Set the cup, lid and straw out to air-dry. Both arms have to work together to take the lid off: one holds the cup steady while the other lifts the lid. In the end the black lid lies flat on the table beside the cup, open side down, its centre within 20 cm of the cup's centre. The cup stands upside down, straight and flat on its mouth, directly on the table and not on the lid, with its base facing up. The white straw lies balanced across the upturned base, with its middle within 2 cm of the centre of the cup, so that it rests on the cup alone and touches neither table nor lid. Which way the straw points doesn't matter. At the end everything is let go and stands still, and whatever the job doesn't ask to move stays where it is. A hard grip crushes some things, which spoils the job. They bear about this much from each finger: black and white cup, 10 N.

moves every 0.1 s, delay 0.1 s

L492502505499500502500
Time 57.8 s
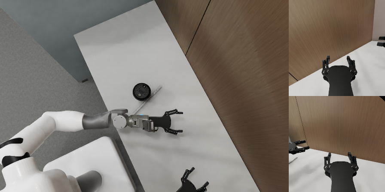C578 R562763221572490569569496428073e454776124 L544761275600492497500526404072e397771277

L483503509498499503500
L474504515498499505500
L470506516497499506500
L475504514498499504500
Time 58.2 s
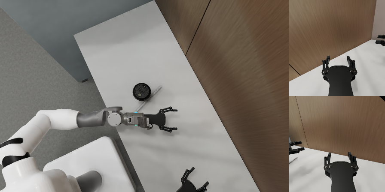C578 R562763221572490569569496428073e454776124 L537762279600497498499523403072e390770278

L475505513497499504500
L471506516497499506500
L470506517498499506500
L469505516497499506500
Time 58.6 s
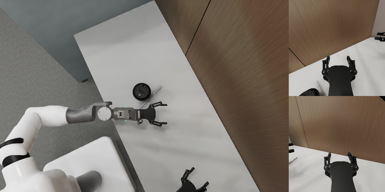C578 R562763221572490569569496428073e454776124 L526764285600504500499519402072e379767281

L468506517497498506500
L470505516498498505500
L469506516497499506500
L468506517496499507500
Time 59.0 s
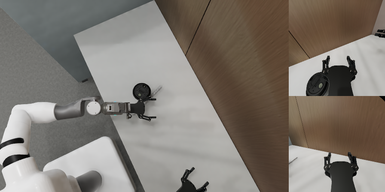C578 R562763221572490569569496428073e454776124 L513766292599512501500514401072e367762283

L470506517497499506500
L470506516498499506500
L468507517497499506500
L469506516497499506500
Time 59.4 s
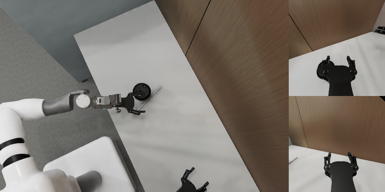C578 R562763221572490569569496428073e454776124 L501769299598521502500509400072e357755284

L469506517498498506500
L468506517497499506500
L470506516497499506500
L471511517498498506500
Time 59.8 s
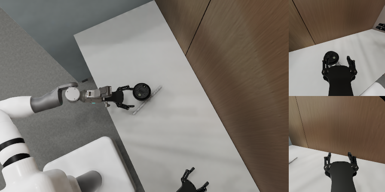C578 R562763221572490569569496428073e454776124 L489771305596529502501504400072e348748283

L471515517497499506500
L474516516497499506500
L487524512498498504500
L498532506
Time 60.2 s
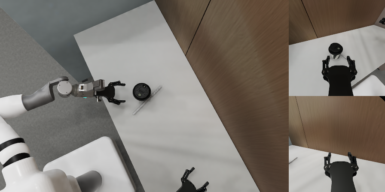C578 R562763221572490569569496428073e454776124 L479776311593536502502501400072e343745280

L502534503
L505529502
L506525501
L506521501
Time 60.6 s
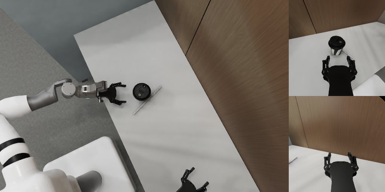C578 R562763221572490569569496428073e454776124 L480789312593537503503500400072e345747281

L505517501
L504512501
L503509500
L503508500
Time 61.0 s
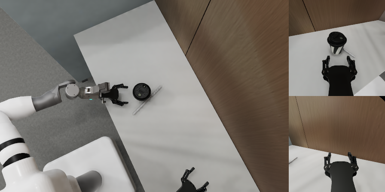C578 R562763221572490569569496428073e454776124 L481795312593537503503500400072e348750281

L503508501
L502508501
L502507500
L502508500
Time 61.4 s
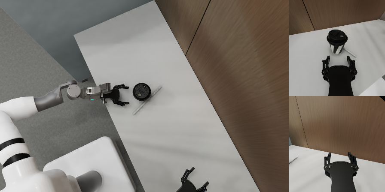C578 R562763221572490569569496428073e454776124 L482798313593537503503500400072e349751281

L502505500
L501502500
hold
hold
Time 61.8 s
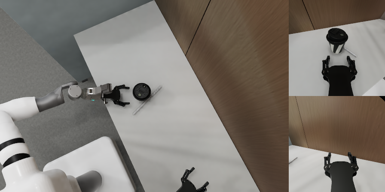C578 R562763221572490569569496428073e454776124 L483799313593537503503500400072e350752281

hold
L505502501
L511504502
L518505503
L521505504
L515503503
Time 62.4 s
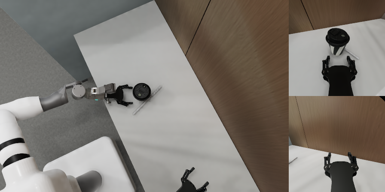C578 R562763221572490569569496428073e454776124 L488801313593537503503500400072e354755282

L513501502
L513501501
L512500501
L510500501
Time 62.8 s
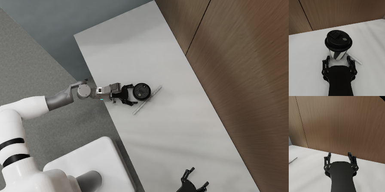C578 R562763221572490569569496428073e454776124 L493802314593537503503500400072e359758283

L508501501
L508500500
L507501500
L507500500
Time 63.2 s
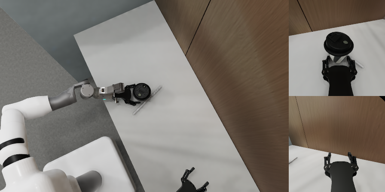C578 R562763221572490569569496428073e454776124 L497802314593537503503500400072e362759284

L507501501
L505500501
L502500501500500501495
L500500500500500501495
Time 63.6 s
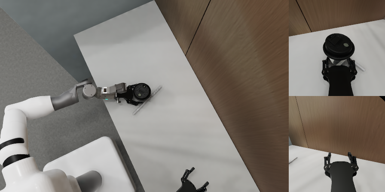C578 R562763221572490569569496428073e454776124 L499802314593537503503500400072e364760284

hold
hold
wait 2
L500500500500500500495
L500500500500500500495
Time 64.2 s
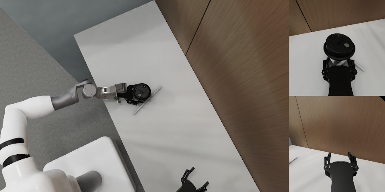C578 R562763221572490569569496428073e454776124 L499802314593537503503500400068e364760284

L500500500500500500495
L500500500500500500507
hold
hold
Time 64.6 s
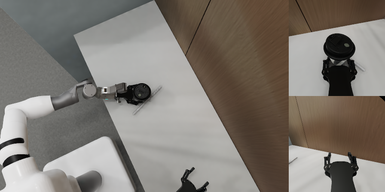C578 R562763221572490569569496428073e454776124 L499802314593537503503500400068e364760284

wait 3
R496501506498498501500 L500492500
R492502511496495503500 L500483500
R486502519493492504500 L508475495
R483502524491490504500 L515472488500501500500
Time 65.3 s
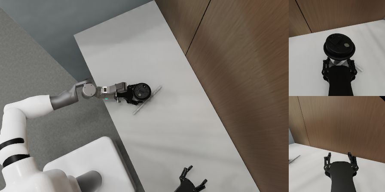C578 R560764224569495573572495431073e455776123 L499798314592538503503500400068e364759285

R482501525492490504500 L523481480500503499500
R484500522493491504500 L528492477500503499500
R485501520493491504500 L527500476499503499500
R485501520493491504500 L528499477500503499500
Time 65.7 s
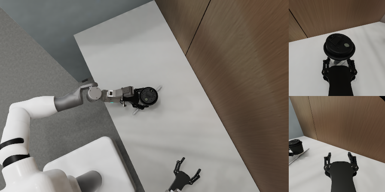C578 R553766234558509581581493442073e460775123 L508793306593538500500500400068e369761285

R485501521492491504500 L528500477
R485501520493492503500 L528499476500502500500
R486500520493492503500 L527499476500503500500
R484502521492491504500 L528499477500503499500
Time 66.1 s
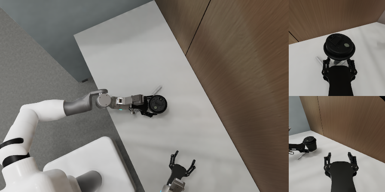C578 R547767242547522586588493454073e467773125 L519793296592538497496500400068e378765284

R486501520493491504500 L528500477499503499500
R486503520493491504500 L528502477
R485503522492491505500 L528503476500502500500
R486501520493492504500 L524503478500503500500
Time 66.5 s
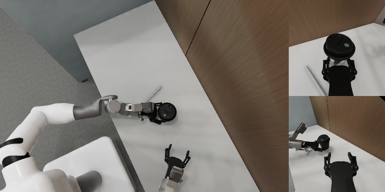C578 R541769250534534588594494466073e475770129 L529794287592538493493500400068e388768282

R484501524493491504500 L515510488
R482505528491490505500 L508518495
R487502522494492504500 L504517496
R494504519497496502500 L502510497
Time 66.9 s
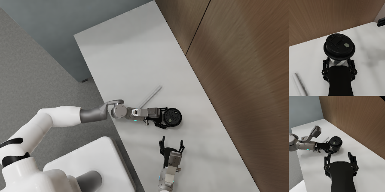C578 R534770259520546587598498479073e484767137 L535799283592538492491500400068e393770280

R498508520497498501500 L501505499
R497508520498497501500 L501505500
R499506516498498501500 L501504499
R500505511 L500503499
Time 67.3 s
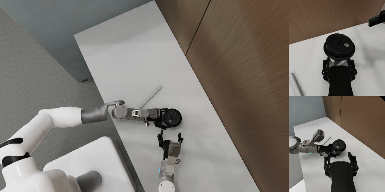C578 R533773267515549586599499483073e487765143 L535801282592538492491500400068e394770279

R499503510
R501504508 L500502499
R501503508 L501502499
R501502507 L501502499
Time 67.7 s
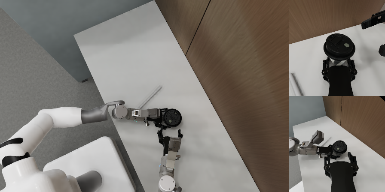C578 R533775270514550585599500483073e487764146 L535802283592538492491500400068e394770279

R501502508
R501502508 L500501499
R501502505 L500501499
R500500502 L500501499
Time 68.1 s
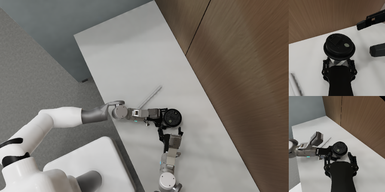C578 R533776273514550585599500483073e488764149 L535802283592537492491500400068e394770279

hold
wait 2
R501502504
R501504506
R503508509
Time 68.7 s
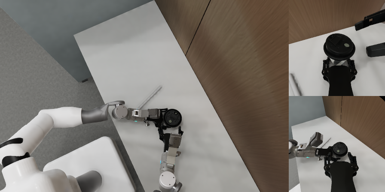C578 R533776274515550585599499484073e488763150 L535802282592537492491500400068e394770279

R504510512
R504511513
R503509512
R503506509
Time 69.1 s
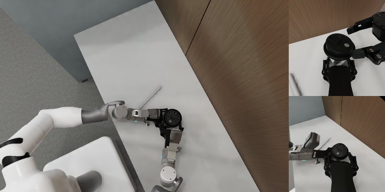C578 R535780278515550585599499484073e488763153 L535802282592537492491500400068e394770279

R502503508
R502502507
R501501506
R501501506
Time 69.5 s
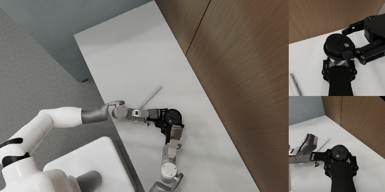C578 R535782281514550585599500484073e488762156 L535802282592537492491500400068e394770279

R501501507e506494503
R501501505e506494501
R501501503
R500501503
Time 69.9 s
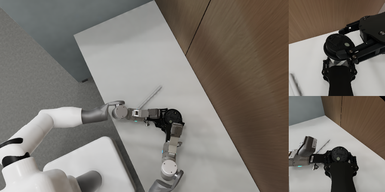C578 R536782284515550585599499483073e490760157 L535802282592537492491500400068e394770279

R500500503500499500495
R500500501500499500495
hold
hold
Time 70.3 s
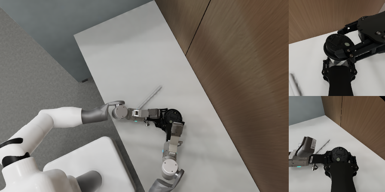C578 R536782284514550585599499484070e490760158 L535802282592537492491500400068e394770279

hold
hold
R499500500500500500495
R499500500500500500507
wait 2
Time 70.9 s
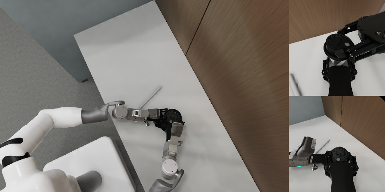C578 R536782284514550585599499484070e490760158 L535802282592537492491500400068e394770279

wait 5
R500500500500500501490
hold
R500500500501500502490
R500499500501500504490
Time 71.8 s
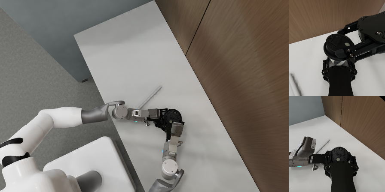C578 R536782284514550585599500484069e490760158 L535802282592537491491500400068e394770279

R501499501501500506490
R501498501501500507490
R500498501501500508490
R500498501501500508490e506494501
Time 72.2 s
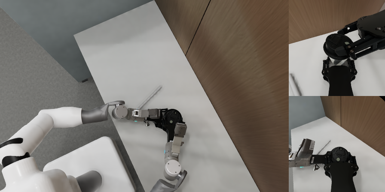C578 R537781284510550586598508484069e491759159 L535802282592537491491500400068e394770279

R500499501501500508490e506494500
R503502499500500506490
R503501498501500507490
R502500498501501508490
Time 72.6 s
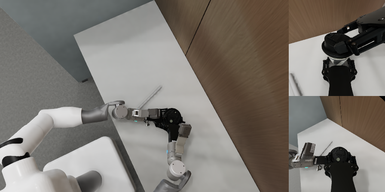C578 R537780285505549587597518485069e493757159 L535802282592537492491500400068e394770279

R502499499500501507490
R502498499500500506490
R501494500500500503490
R501491500
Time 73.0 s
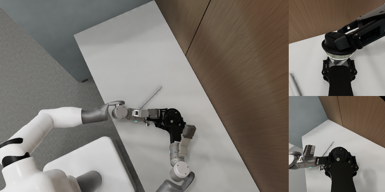C578 R537779284501548588595527485069e493756160 L535802282592538492491500400068e394770279

R500489500500500497490e506495496
R501488501500500494490e506495494
R502494499499500495490
R503498499
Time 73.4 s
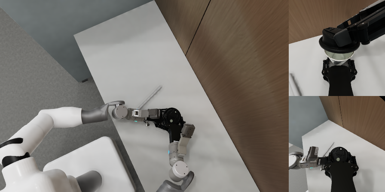C578 R536775285502548587596523485069e495755159 L535802282592537491491500400067e394770279

R504500498
R504500498
R504501498
R504501499
R503500499
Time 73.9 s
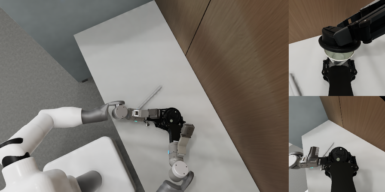C578 R536775285502549587596522485069e495755159 L535802282592537491491500400067e394770279

hold
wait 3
R504500492499503498490
R509500485499506495490
R512500476498509493490
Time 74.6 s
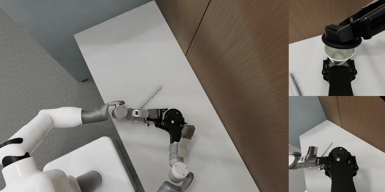C578 R538775282507549587596519481069e494756157 L535802282592537491491500400067e394770279

R513500469497511492490
R507499480499507495490
R507501481499507495490
R513502473498510493490
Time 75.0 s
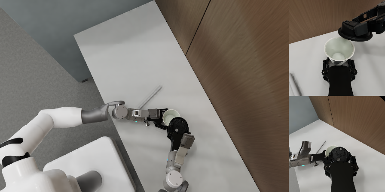C578 R543775273523551583594509468069e491761150 L535802282592537491491500400067e394770279

R511503476498508494490
R507514481499505497490 L500493500499500500500
R507524482500504498490 L500485500497499500500
R508529481499503498490 L501481501497499499500
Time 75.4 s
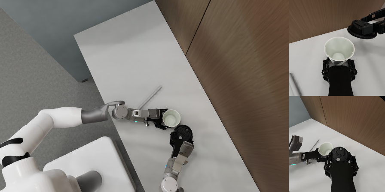C578 R548778264535550579591501459069e487764144 L535801282592538491491498400067e394770279

R506531486 L501479501494497499500
R504535488 L500477501491496500500
R502535489 L500477500491496499500
R502534492 L501482500488495499500
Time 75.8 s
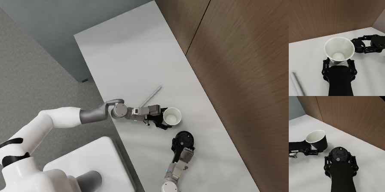C578 R551790258538550578590499457069e484766139 L535793282592537491495488401067e394771278

R501534495 L501488499484494500500
R499528496 L501489500483493500500
R498519498 L500490500482492500500
R499510501 L500490500482492499500
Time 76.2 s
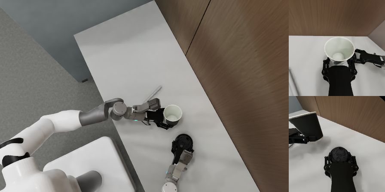C578 R552801256538550578590499457069e483767138 L535788281593536491504466406067e395773272

R498507501 L500491500483493499500
R497503502 L501491500483493500500
R497501502 L501491500482492500500
R497501502501500500514 L501490500482492500500
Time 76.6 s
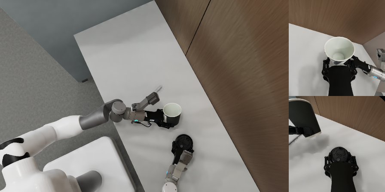C578 R553803255538550578590499456069e482767138 L536785281594534492513443419067e398776264

R497501502501500500505 L500491500482493500500
R498496500 L500490501482493499500
R499489499 L500491501483492500500e505502486
R498480496 L500491501483492500500e504501490
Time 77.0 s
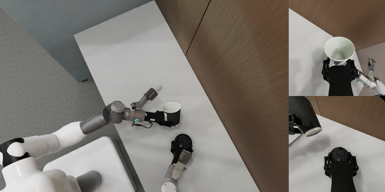C578 R551802256538550578590499457072e482768137 L536782280594532492521424438067e402778254

R499475494501500501500 L500491500483493500500
R496473498507500505500 L500491500482493500500
R494474502513499508500 L501491500482492500500e504500490
R493480504516499510500 L501490501482492500500e501500496
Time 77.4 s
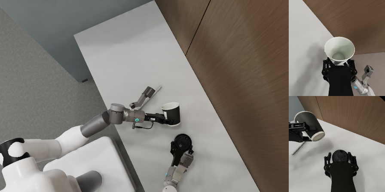C578 R550792255535546582590507458072e482768136 L536778280595531494527411462067e405778247

R494484504516499511500 L500492500484493500500
R493486505515499511500 L500491499483493500500
R494486505515499511500 L500491500482493500500e502500495
R493486506516499511500 L501490501482492500500e499500501
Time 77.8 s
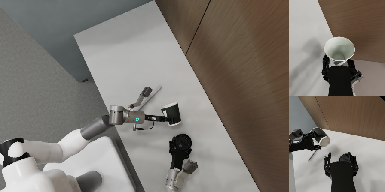C578 R546785258526531591589530464072e478770136 L536775279595530496530405489067e407778243

R494487505516499511500 L500492500484493501500
R493487505516499511500 L501491498483494500500
R494487505516500511500 L501490500483493499500e502500498
R494487506515499511500 L500490501483492500500e498500503
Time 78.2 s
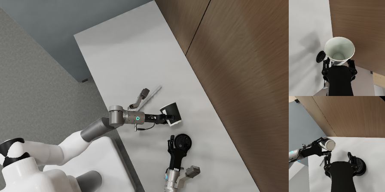C578 R543778260521512597583551476072e474772138 L536772279595530498530406517067e408777241

R494487506515499511500 L499492499484493501500
R495486505515500510500 L500492498485494500500
R494489504514499510500 L501492499486495499500e500500503
R496493503510499507500 L501494501490496500500e495502514
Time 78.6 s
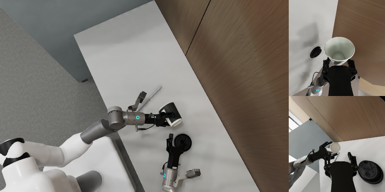C578 R540772263518494598574566491072e471774143 L536769279595530500528413542067e409777239

R498495502507500505500 L500497501496498501500
R498494502507500505500 L500496499497498500500
R498494502507500505500 L500497500496498500500e494501513
R499495502506500505500 L500497499496499500500e491502520
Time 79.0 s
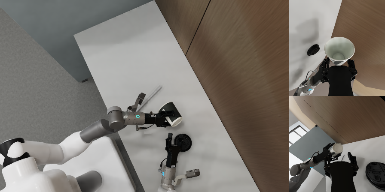C578 R538769264517484597569573500072e469775146 L536768279595531501526418550067e408777242

R498495501506500505500e501500500
R498494501507500505500e502499499 L501498500
R498499501504500502500 Le492500518
Le492500518
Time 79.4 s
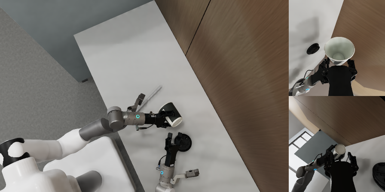C578 R537767265519476595564577507072e468775147 L536767279595531501526419552067e406778247

hold
hold
hold
hold
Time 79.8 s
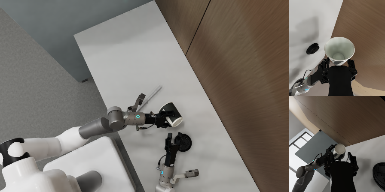C578 R537767265519476595564577507072e468775147 L536767279595531501526418552067e405778250

hold
hold
hold
hold
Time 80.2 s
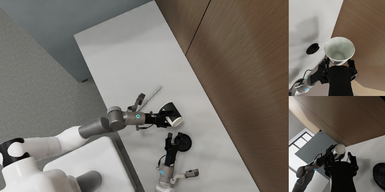C578 R537767265519476595564577507072e468775147 L536767279595531501526419552067e404778251

hold
R501500507500499501500
R502500513
R502499517500498501500 Le493499516
R503499517501497501500 Le491498520
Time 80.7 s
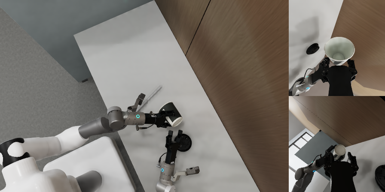C578 R538767268518476595563577508072e470774150 L536767279595531501526419552067e404778252

R503499515
R502501510e512494503
R500501508e510495499
R500502507498499500500 Le494498514
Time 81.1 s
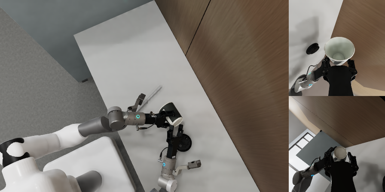C578 R539766274516474595562578511072e474772154 L536767279595531501526418552067e403777256

R500501507 Le494498515
R500500507
R500500507
R500499507
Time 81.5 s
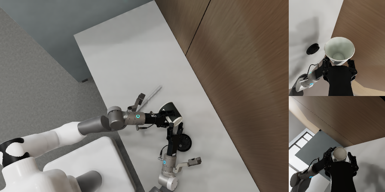C578 R539766276516475596561578510072e476770155 L536768279595531501526419552067e402777258

R500500504500500500495
R500501502500500500495e505498498
R500501500500500500495e505498496
R499501500499500499495
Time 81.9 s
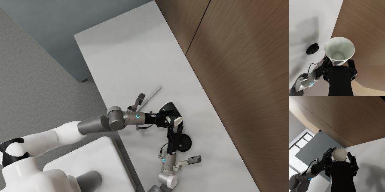C578 R539766278516475595561578510068e477770156 L536767279595531501526419552067e401777259

R500501500500500500495
hold
hold
hold
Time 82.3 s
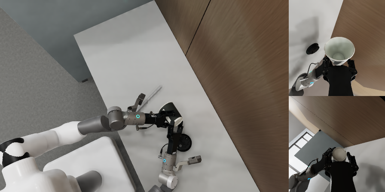C578 R539767278516475596561578510064e477769155 L536767279595531501526419552067e401777259

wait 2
R499499500500500500495
R499499500500500500495
R499499500500500500495
R499500500500499500508
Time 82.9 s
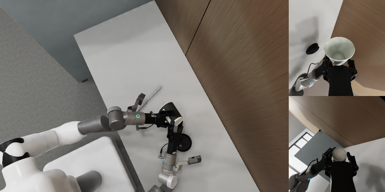C578 R539766278516475596561578510064e477769155 L536767279595531501526418552067e401777259

hold
hold
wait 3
L500500500500500500514
L500500500500500500506
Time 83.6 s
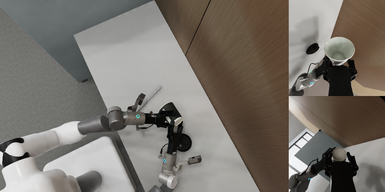C578 R539766278515475596561578511064e477769155 L536767279595531501526419552068e401777259

R502501500
R504501499
R503500499
R502500499
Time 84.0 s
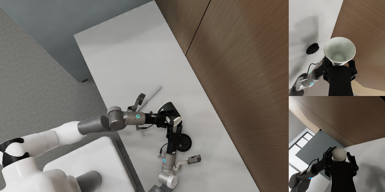C578 R538766278515475596561578511064e477769155 L536767279595531501526419552072e401777259

L495497498
L491495496
L483491494
L477487492
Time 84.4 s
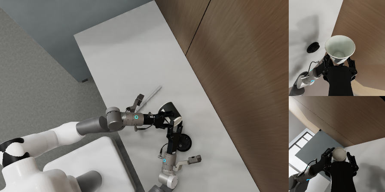C578 R539766278515475596561578511064e478769155 L534766277595531500526419552072e399777259

L471485493503500500500
Re506498495 L468485493505501501500
Re507497494 L475490495504501501500
R498503501496500497500 L486499503509503502500
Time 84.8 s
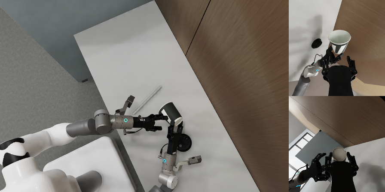C578 R539766278516475596561579511064e478769154 L523761274595532500528417549072e392777259

R498503502494500495500 L491507509515505505500
R497504501491500493500 L492509512518505506500
R497505501489500492500 L493508511517505505500
R497503501488499491500 L494509510517506505500
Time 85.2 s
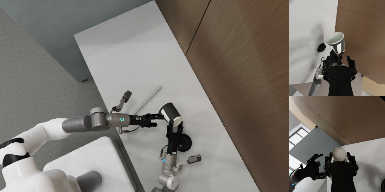C578 R539768278515484598567574502064e480768152 L519763277593538501536411529072e387775266

R496505501486499490500 L494509510517506505500
R496504501486499489500 L494509511517506506500
R495505502486498489500 L493510510517506506500
R495505502486499489500 L494509511517506505495
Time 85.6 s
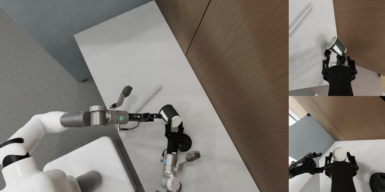C578 R538771279513503599577562488064e484767147 L516767281590544503544410503072e384772275

R495505502486499490500 L494510510517506505495
R494505502486499490500 L494509511517505505495
R495505502486499489500 L494509510517506505495
R494505502486498490500 L494509510517506505495
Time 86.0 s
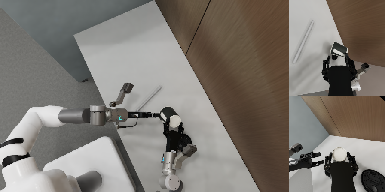C578 R537773279515522596586545476064e488764146 L514771285586550508550416478066e382767282

R494506502485498490500 L494509511517506506495
R494506502485499489500 L494509510517506506495
R493506502486499490500 L494509511517505505495
R493506502486498490500 L494512510516503507495
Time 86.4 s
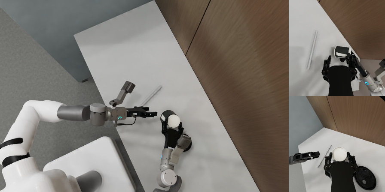C578 R536776279520540589592525469064e492760147 L511775290583554514554429454060e380763288

R493505503486498490500 L494514510516501508495
R493509504486498490500 L495515510517500508495
R492514504487498490500 L494517510516499508495
R493519502492499495500 L494517510515498509495
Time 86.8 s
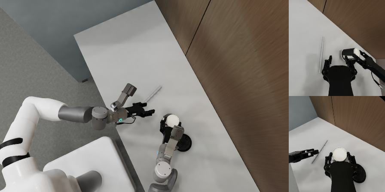C578 R535779280526554580594504467064e495756151 L508781295577558527560449439053e381761291

R494522501497499499500 L494516510516498509495
R496519500 L496515509516499508495
R495516500 L496517508515499508495
R496510500 L495517509516498509495e509508493
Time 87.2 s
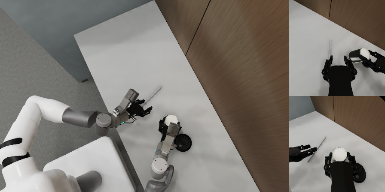C578 R535785280528557577594499467064e495756152 L506788300568559544567472431047e384761291

R496508500 L495517509516498509495e509509490
R496506500 L496515506513499507495
R496505500 L496513506511499507495
R496505500500499501514 L498507503506499504495
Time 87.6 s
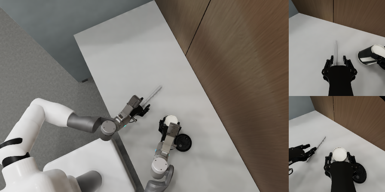C578 R535786280528557577594499467064e495756152 L503794304560555558571496430041e387763288

R496505500500499501510 L501502500501500501495e501504495
R498503499500500501507 L501499500500500500495
L500500500500500499495
hold
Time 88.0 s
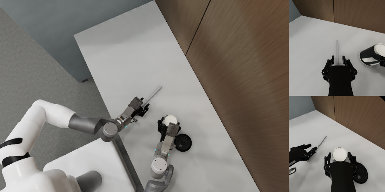C578 R534787280527557577594499467072e495756152 L503795304559554560571500430034e388764287

hold
hold
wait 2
R500497499
R499494497
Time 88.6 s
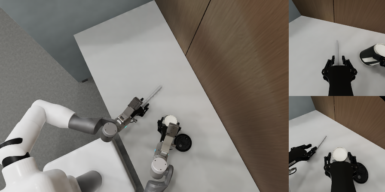C578 R534787280527557577594500467072e495756152 L503795304559554560571500430032e388764287

R498488494
R498484492
R496481482502499499500 Le499507490
R494482472504499499500 Le499508488
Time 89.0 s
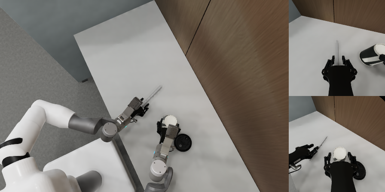C578 R533782277527557578595500468072e495756149 L503795305559554560571500430032e387765287

R495488475503499499500 L499502499
R494491475504499499500
R493490470506498498500
R493492467506499498500 Le500508488
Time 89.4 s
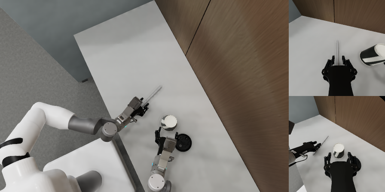C578 R530777266526551582595500469072e494758136 L503795305559554560571500430032e387766285

R493492468505499498500 Le500509486
R492492470505498499500 L499502499
R495493474504499499500
R496494479503499499500
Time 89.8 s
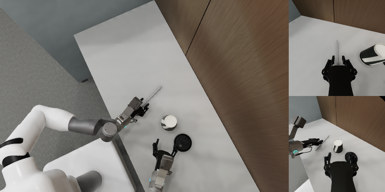C578 R527774254526544586596500471072e490757121 L503795304559554560571499430032e386768282

R496495484503499499500 Le500507488
R498496486503500499500 Le500508486
R497497489
R498497491501500500500
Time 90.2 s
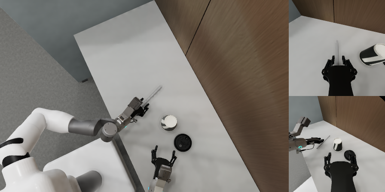C578 R526772247526540588596500472072e488755112 L503795304559554560571499430032e386770279

R499497493502499499500
R499498493 Le500506488
R499499493 Le500507486
R499497493501500500500
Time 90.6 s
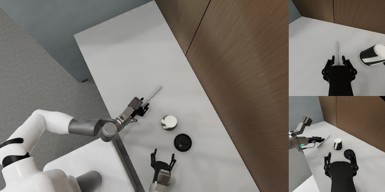C578 R525771244525539589596499473072e486754109 L503795304559554560571500430032e386770278

R500497495
R500499498
hold
hold
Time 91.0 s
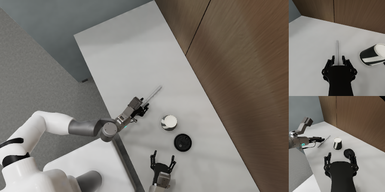C578 R525771243525538589596500473072e486753107 L503795304559554560571499430032e386771276

hold
hold
hold
L503504504
L505509507
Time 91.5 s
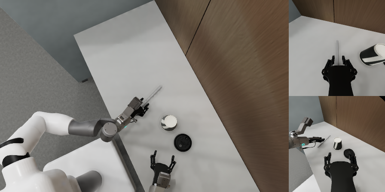C578 R525771243525538589596500473072e486753107 L503796304559554560571499430032e386771276

L508515512500500501494
L510519514500500501494
L507517510500500500494e504502497
L503514504e501502495
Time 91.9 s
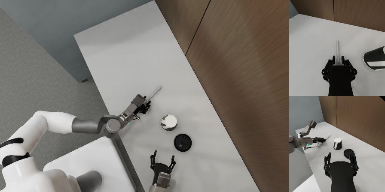C578 R525771243525538589596500473072e486753107 L507801309559554559571500429027e388771277

L500510501
L499507501
L500505500500500500494
L500504499500500501494
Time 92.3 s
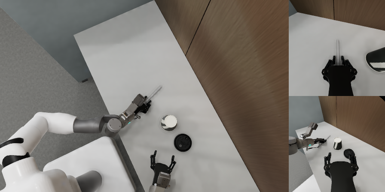C578 R525771243525538589596500473072e486753107 L507804310560554559571499430024e388772276

L499503499500500501488
L499502499500500500489
L500502500500500500491
L500502500500500500494
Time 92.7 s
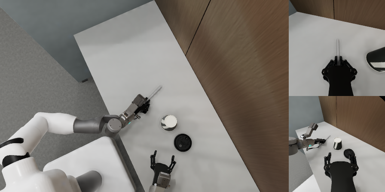C578 R525771243525538589596500473072e486753107 L507805309559554559571499430010e388772275

L500501500500500500495
L500501500500500501495
L500501500500500501495
L500501500500500500495
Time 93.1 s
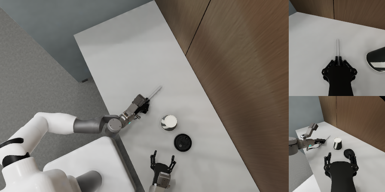C578 R525771243525538589596500473072e486753107 L507805309559554559571500430007e388772275

L500493499500500500504
L500486499
L506473494500504499500
L512464490500507499500
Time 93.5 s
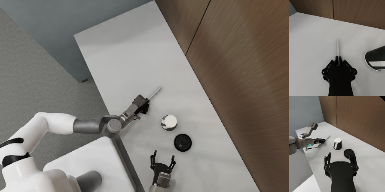C578 R525771243525538589596500473072e486753107 L507803308560555558570500428006e389772276

L518456485501510499500
L522452481501512498500
L524451479501514498500
L525453478501515498500
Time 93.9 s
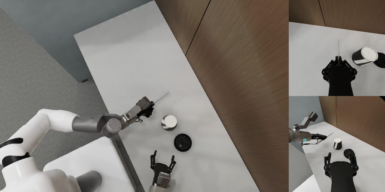C578 R525771243525538589596500473072e486753107 L514787300568556548558500418006e392770279

L525466477501515498500
L525480476500515498500e516493509
L518491482500511500500
L516496486501509500500
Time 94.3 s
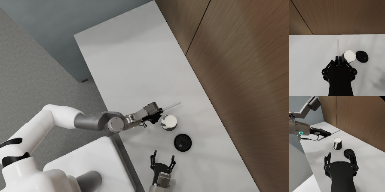C578 R525771243525538589596500473072e486753107 L524777290577555532539499408006e399767284

L517498483501510499500
L515500485501509500500
L512499490500507500500
L510498492500506500500
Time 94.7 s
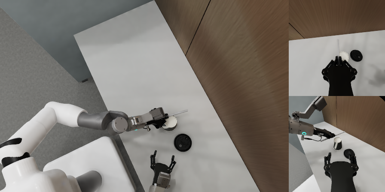C578 R525771243525538589596500473072e486753107 L530777283581555521526499403006e402765286

L507498494501504500500
L506498495501504500500
L506499495501504499500
L506499497501503499500
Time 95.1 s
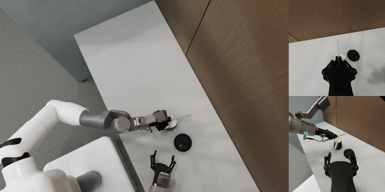C578 R525771243525538589596500473072e486753107 L533777280582555516519499402006e404763288

L505499495500503500500
L505498496500503500500
L504498498
L502499500
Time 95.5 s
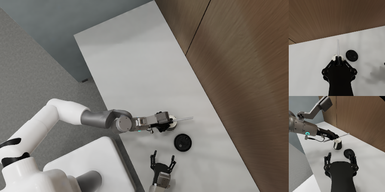C578 R525771243525538589596500473072e486753107 L535777278583555512515499401006e405762288

hold
hold
L500498501
L500498501
L500498500
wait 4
L500502501
L500504501
L500509501
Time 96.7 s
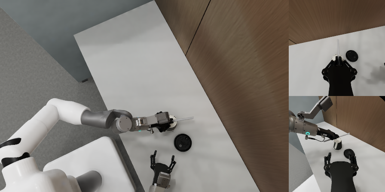C578 R525771243525538589596500473072e486753107 L535777278583554512515500401006e405762289

L499513501
L499514500
L499513500
L499510500
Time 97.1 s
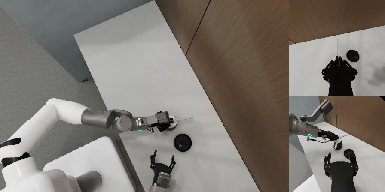C578 R525771243525538589596500473072e486753107 L535780279583554513515500401006e404762289

L499508500
L499506499
L499505499
L499504499
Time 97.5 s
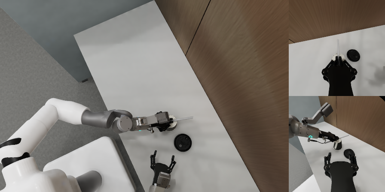C578 R525771243525538589596500473072e486753107 L535782279583554513515500401006e404762289

L499503499
L499503499500500501514
L499503499500500501508
L499502500
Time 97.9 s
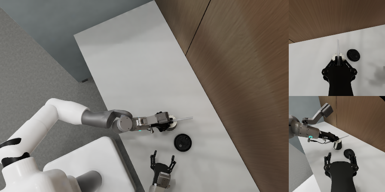C578 R525771243525538589596500473072e486753107 L535782279583554513515500401012e404762289

hold
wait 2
L500500500500500500506
L500500500500500500506
L500498500500500500514
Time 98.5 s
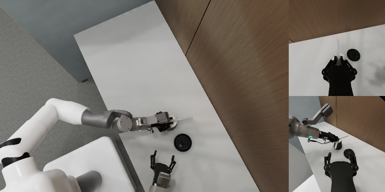C578 R525771243525538589596500473072e486753107 L535782279583555513515500401017e404762289

L500496500500500500511
L499491499500500499519
L499486499500500499514
L495480499500500499521
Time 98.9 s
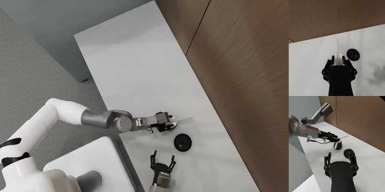C578 R525771243525538589596500473072e486753107 L534781279583555513515500401037e403762289

L492475500500500498514
L481475498501500495521
L471480497501500493514
L474488496501500494509
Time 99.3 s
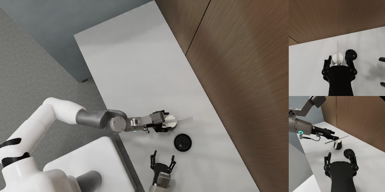C578 R525771243525538589596500473072e486753107 L529773278585551513515499401061e399762290

L476490497501500495508
L476490497501500495507
L477491498501500495500
L481492498501500496500
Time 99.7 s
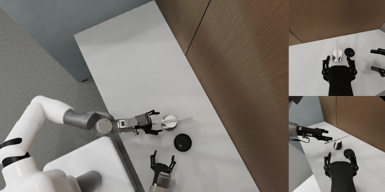C578 R525771243525538589596500473072e486753107 L519769276588545513515499401072e387761291

L485493498501500497500
L489494498501500497500
L491495499
L492496499501500498500
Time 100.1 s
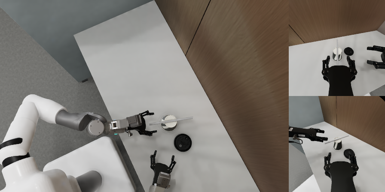C578 R525771243525538589596500473072e486753107 L513767275590541514515500401072e380759292

L493495500500500497500
L493496500
L493495499501500498500
L495495499
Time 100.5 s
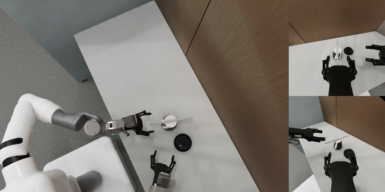C578 R525771243525538589596500473072e486753107 L510766275591539514515499401072e376758293

L497498500
L499498501
L500497501
L500497501
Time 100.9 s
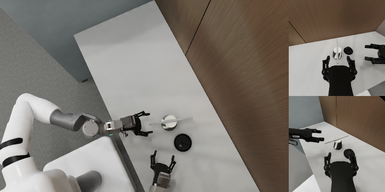C578 R525771243525538589596500473072e486753107 L509766275591538514515500401072e375757293

L500497500
L500498500
hold
hold
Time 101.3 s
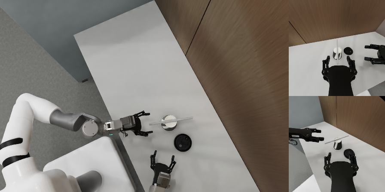C578 R525771243525538589596500473072e486753107 L509765275592538514515500401072e375757293

hold
hold
hold
hold
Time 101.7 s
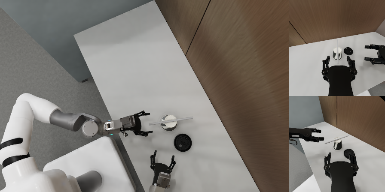C578 R525771243525538589596500473072e486753107 L509765275592538514515500401072e375757293

hold
hold
hold
hold
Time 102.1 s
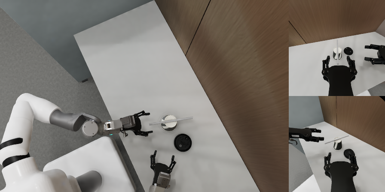C578 R525771243525538589596500473072e486753107 L509765275592538514515500401072e375757293

hold
hold
hold
hold
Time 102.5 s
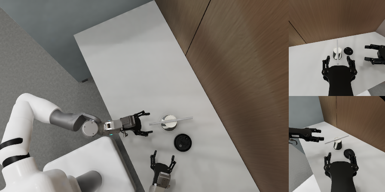C578 R525771243525538589596500473072e486753107 L509765275592538514515500401072e375757293

done
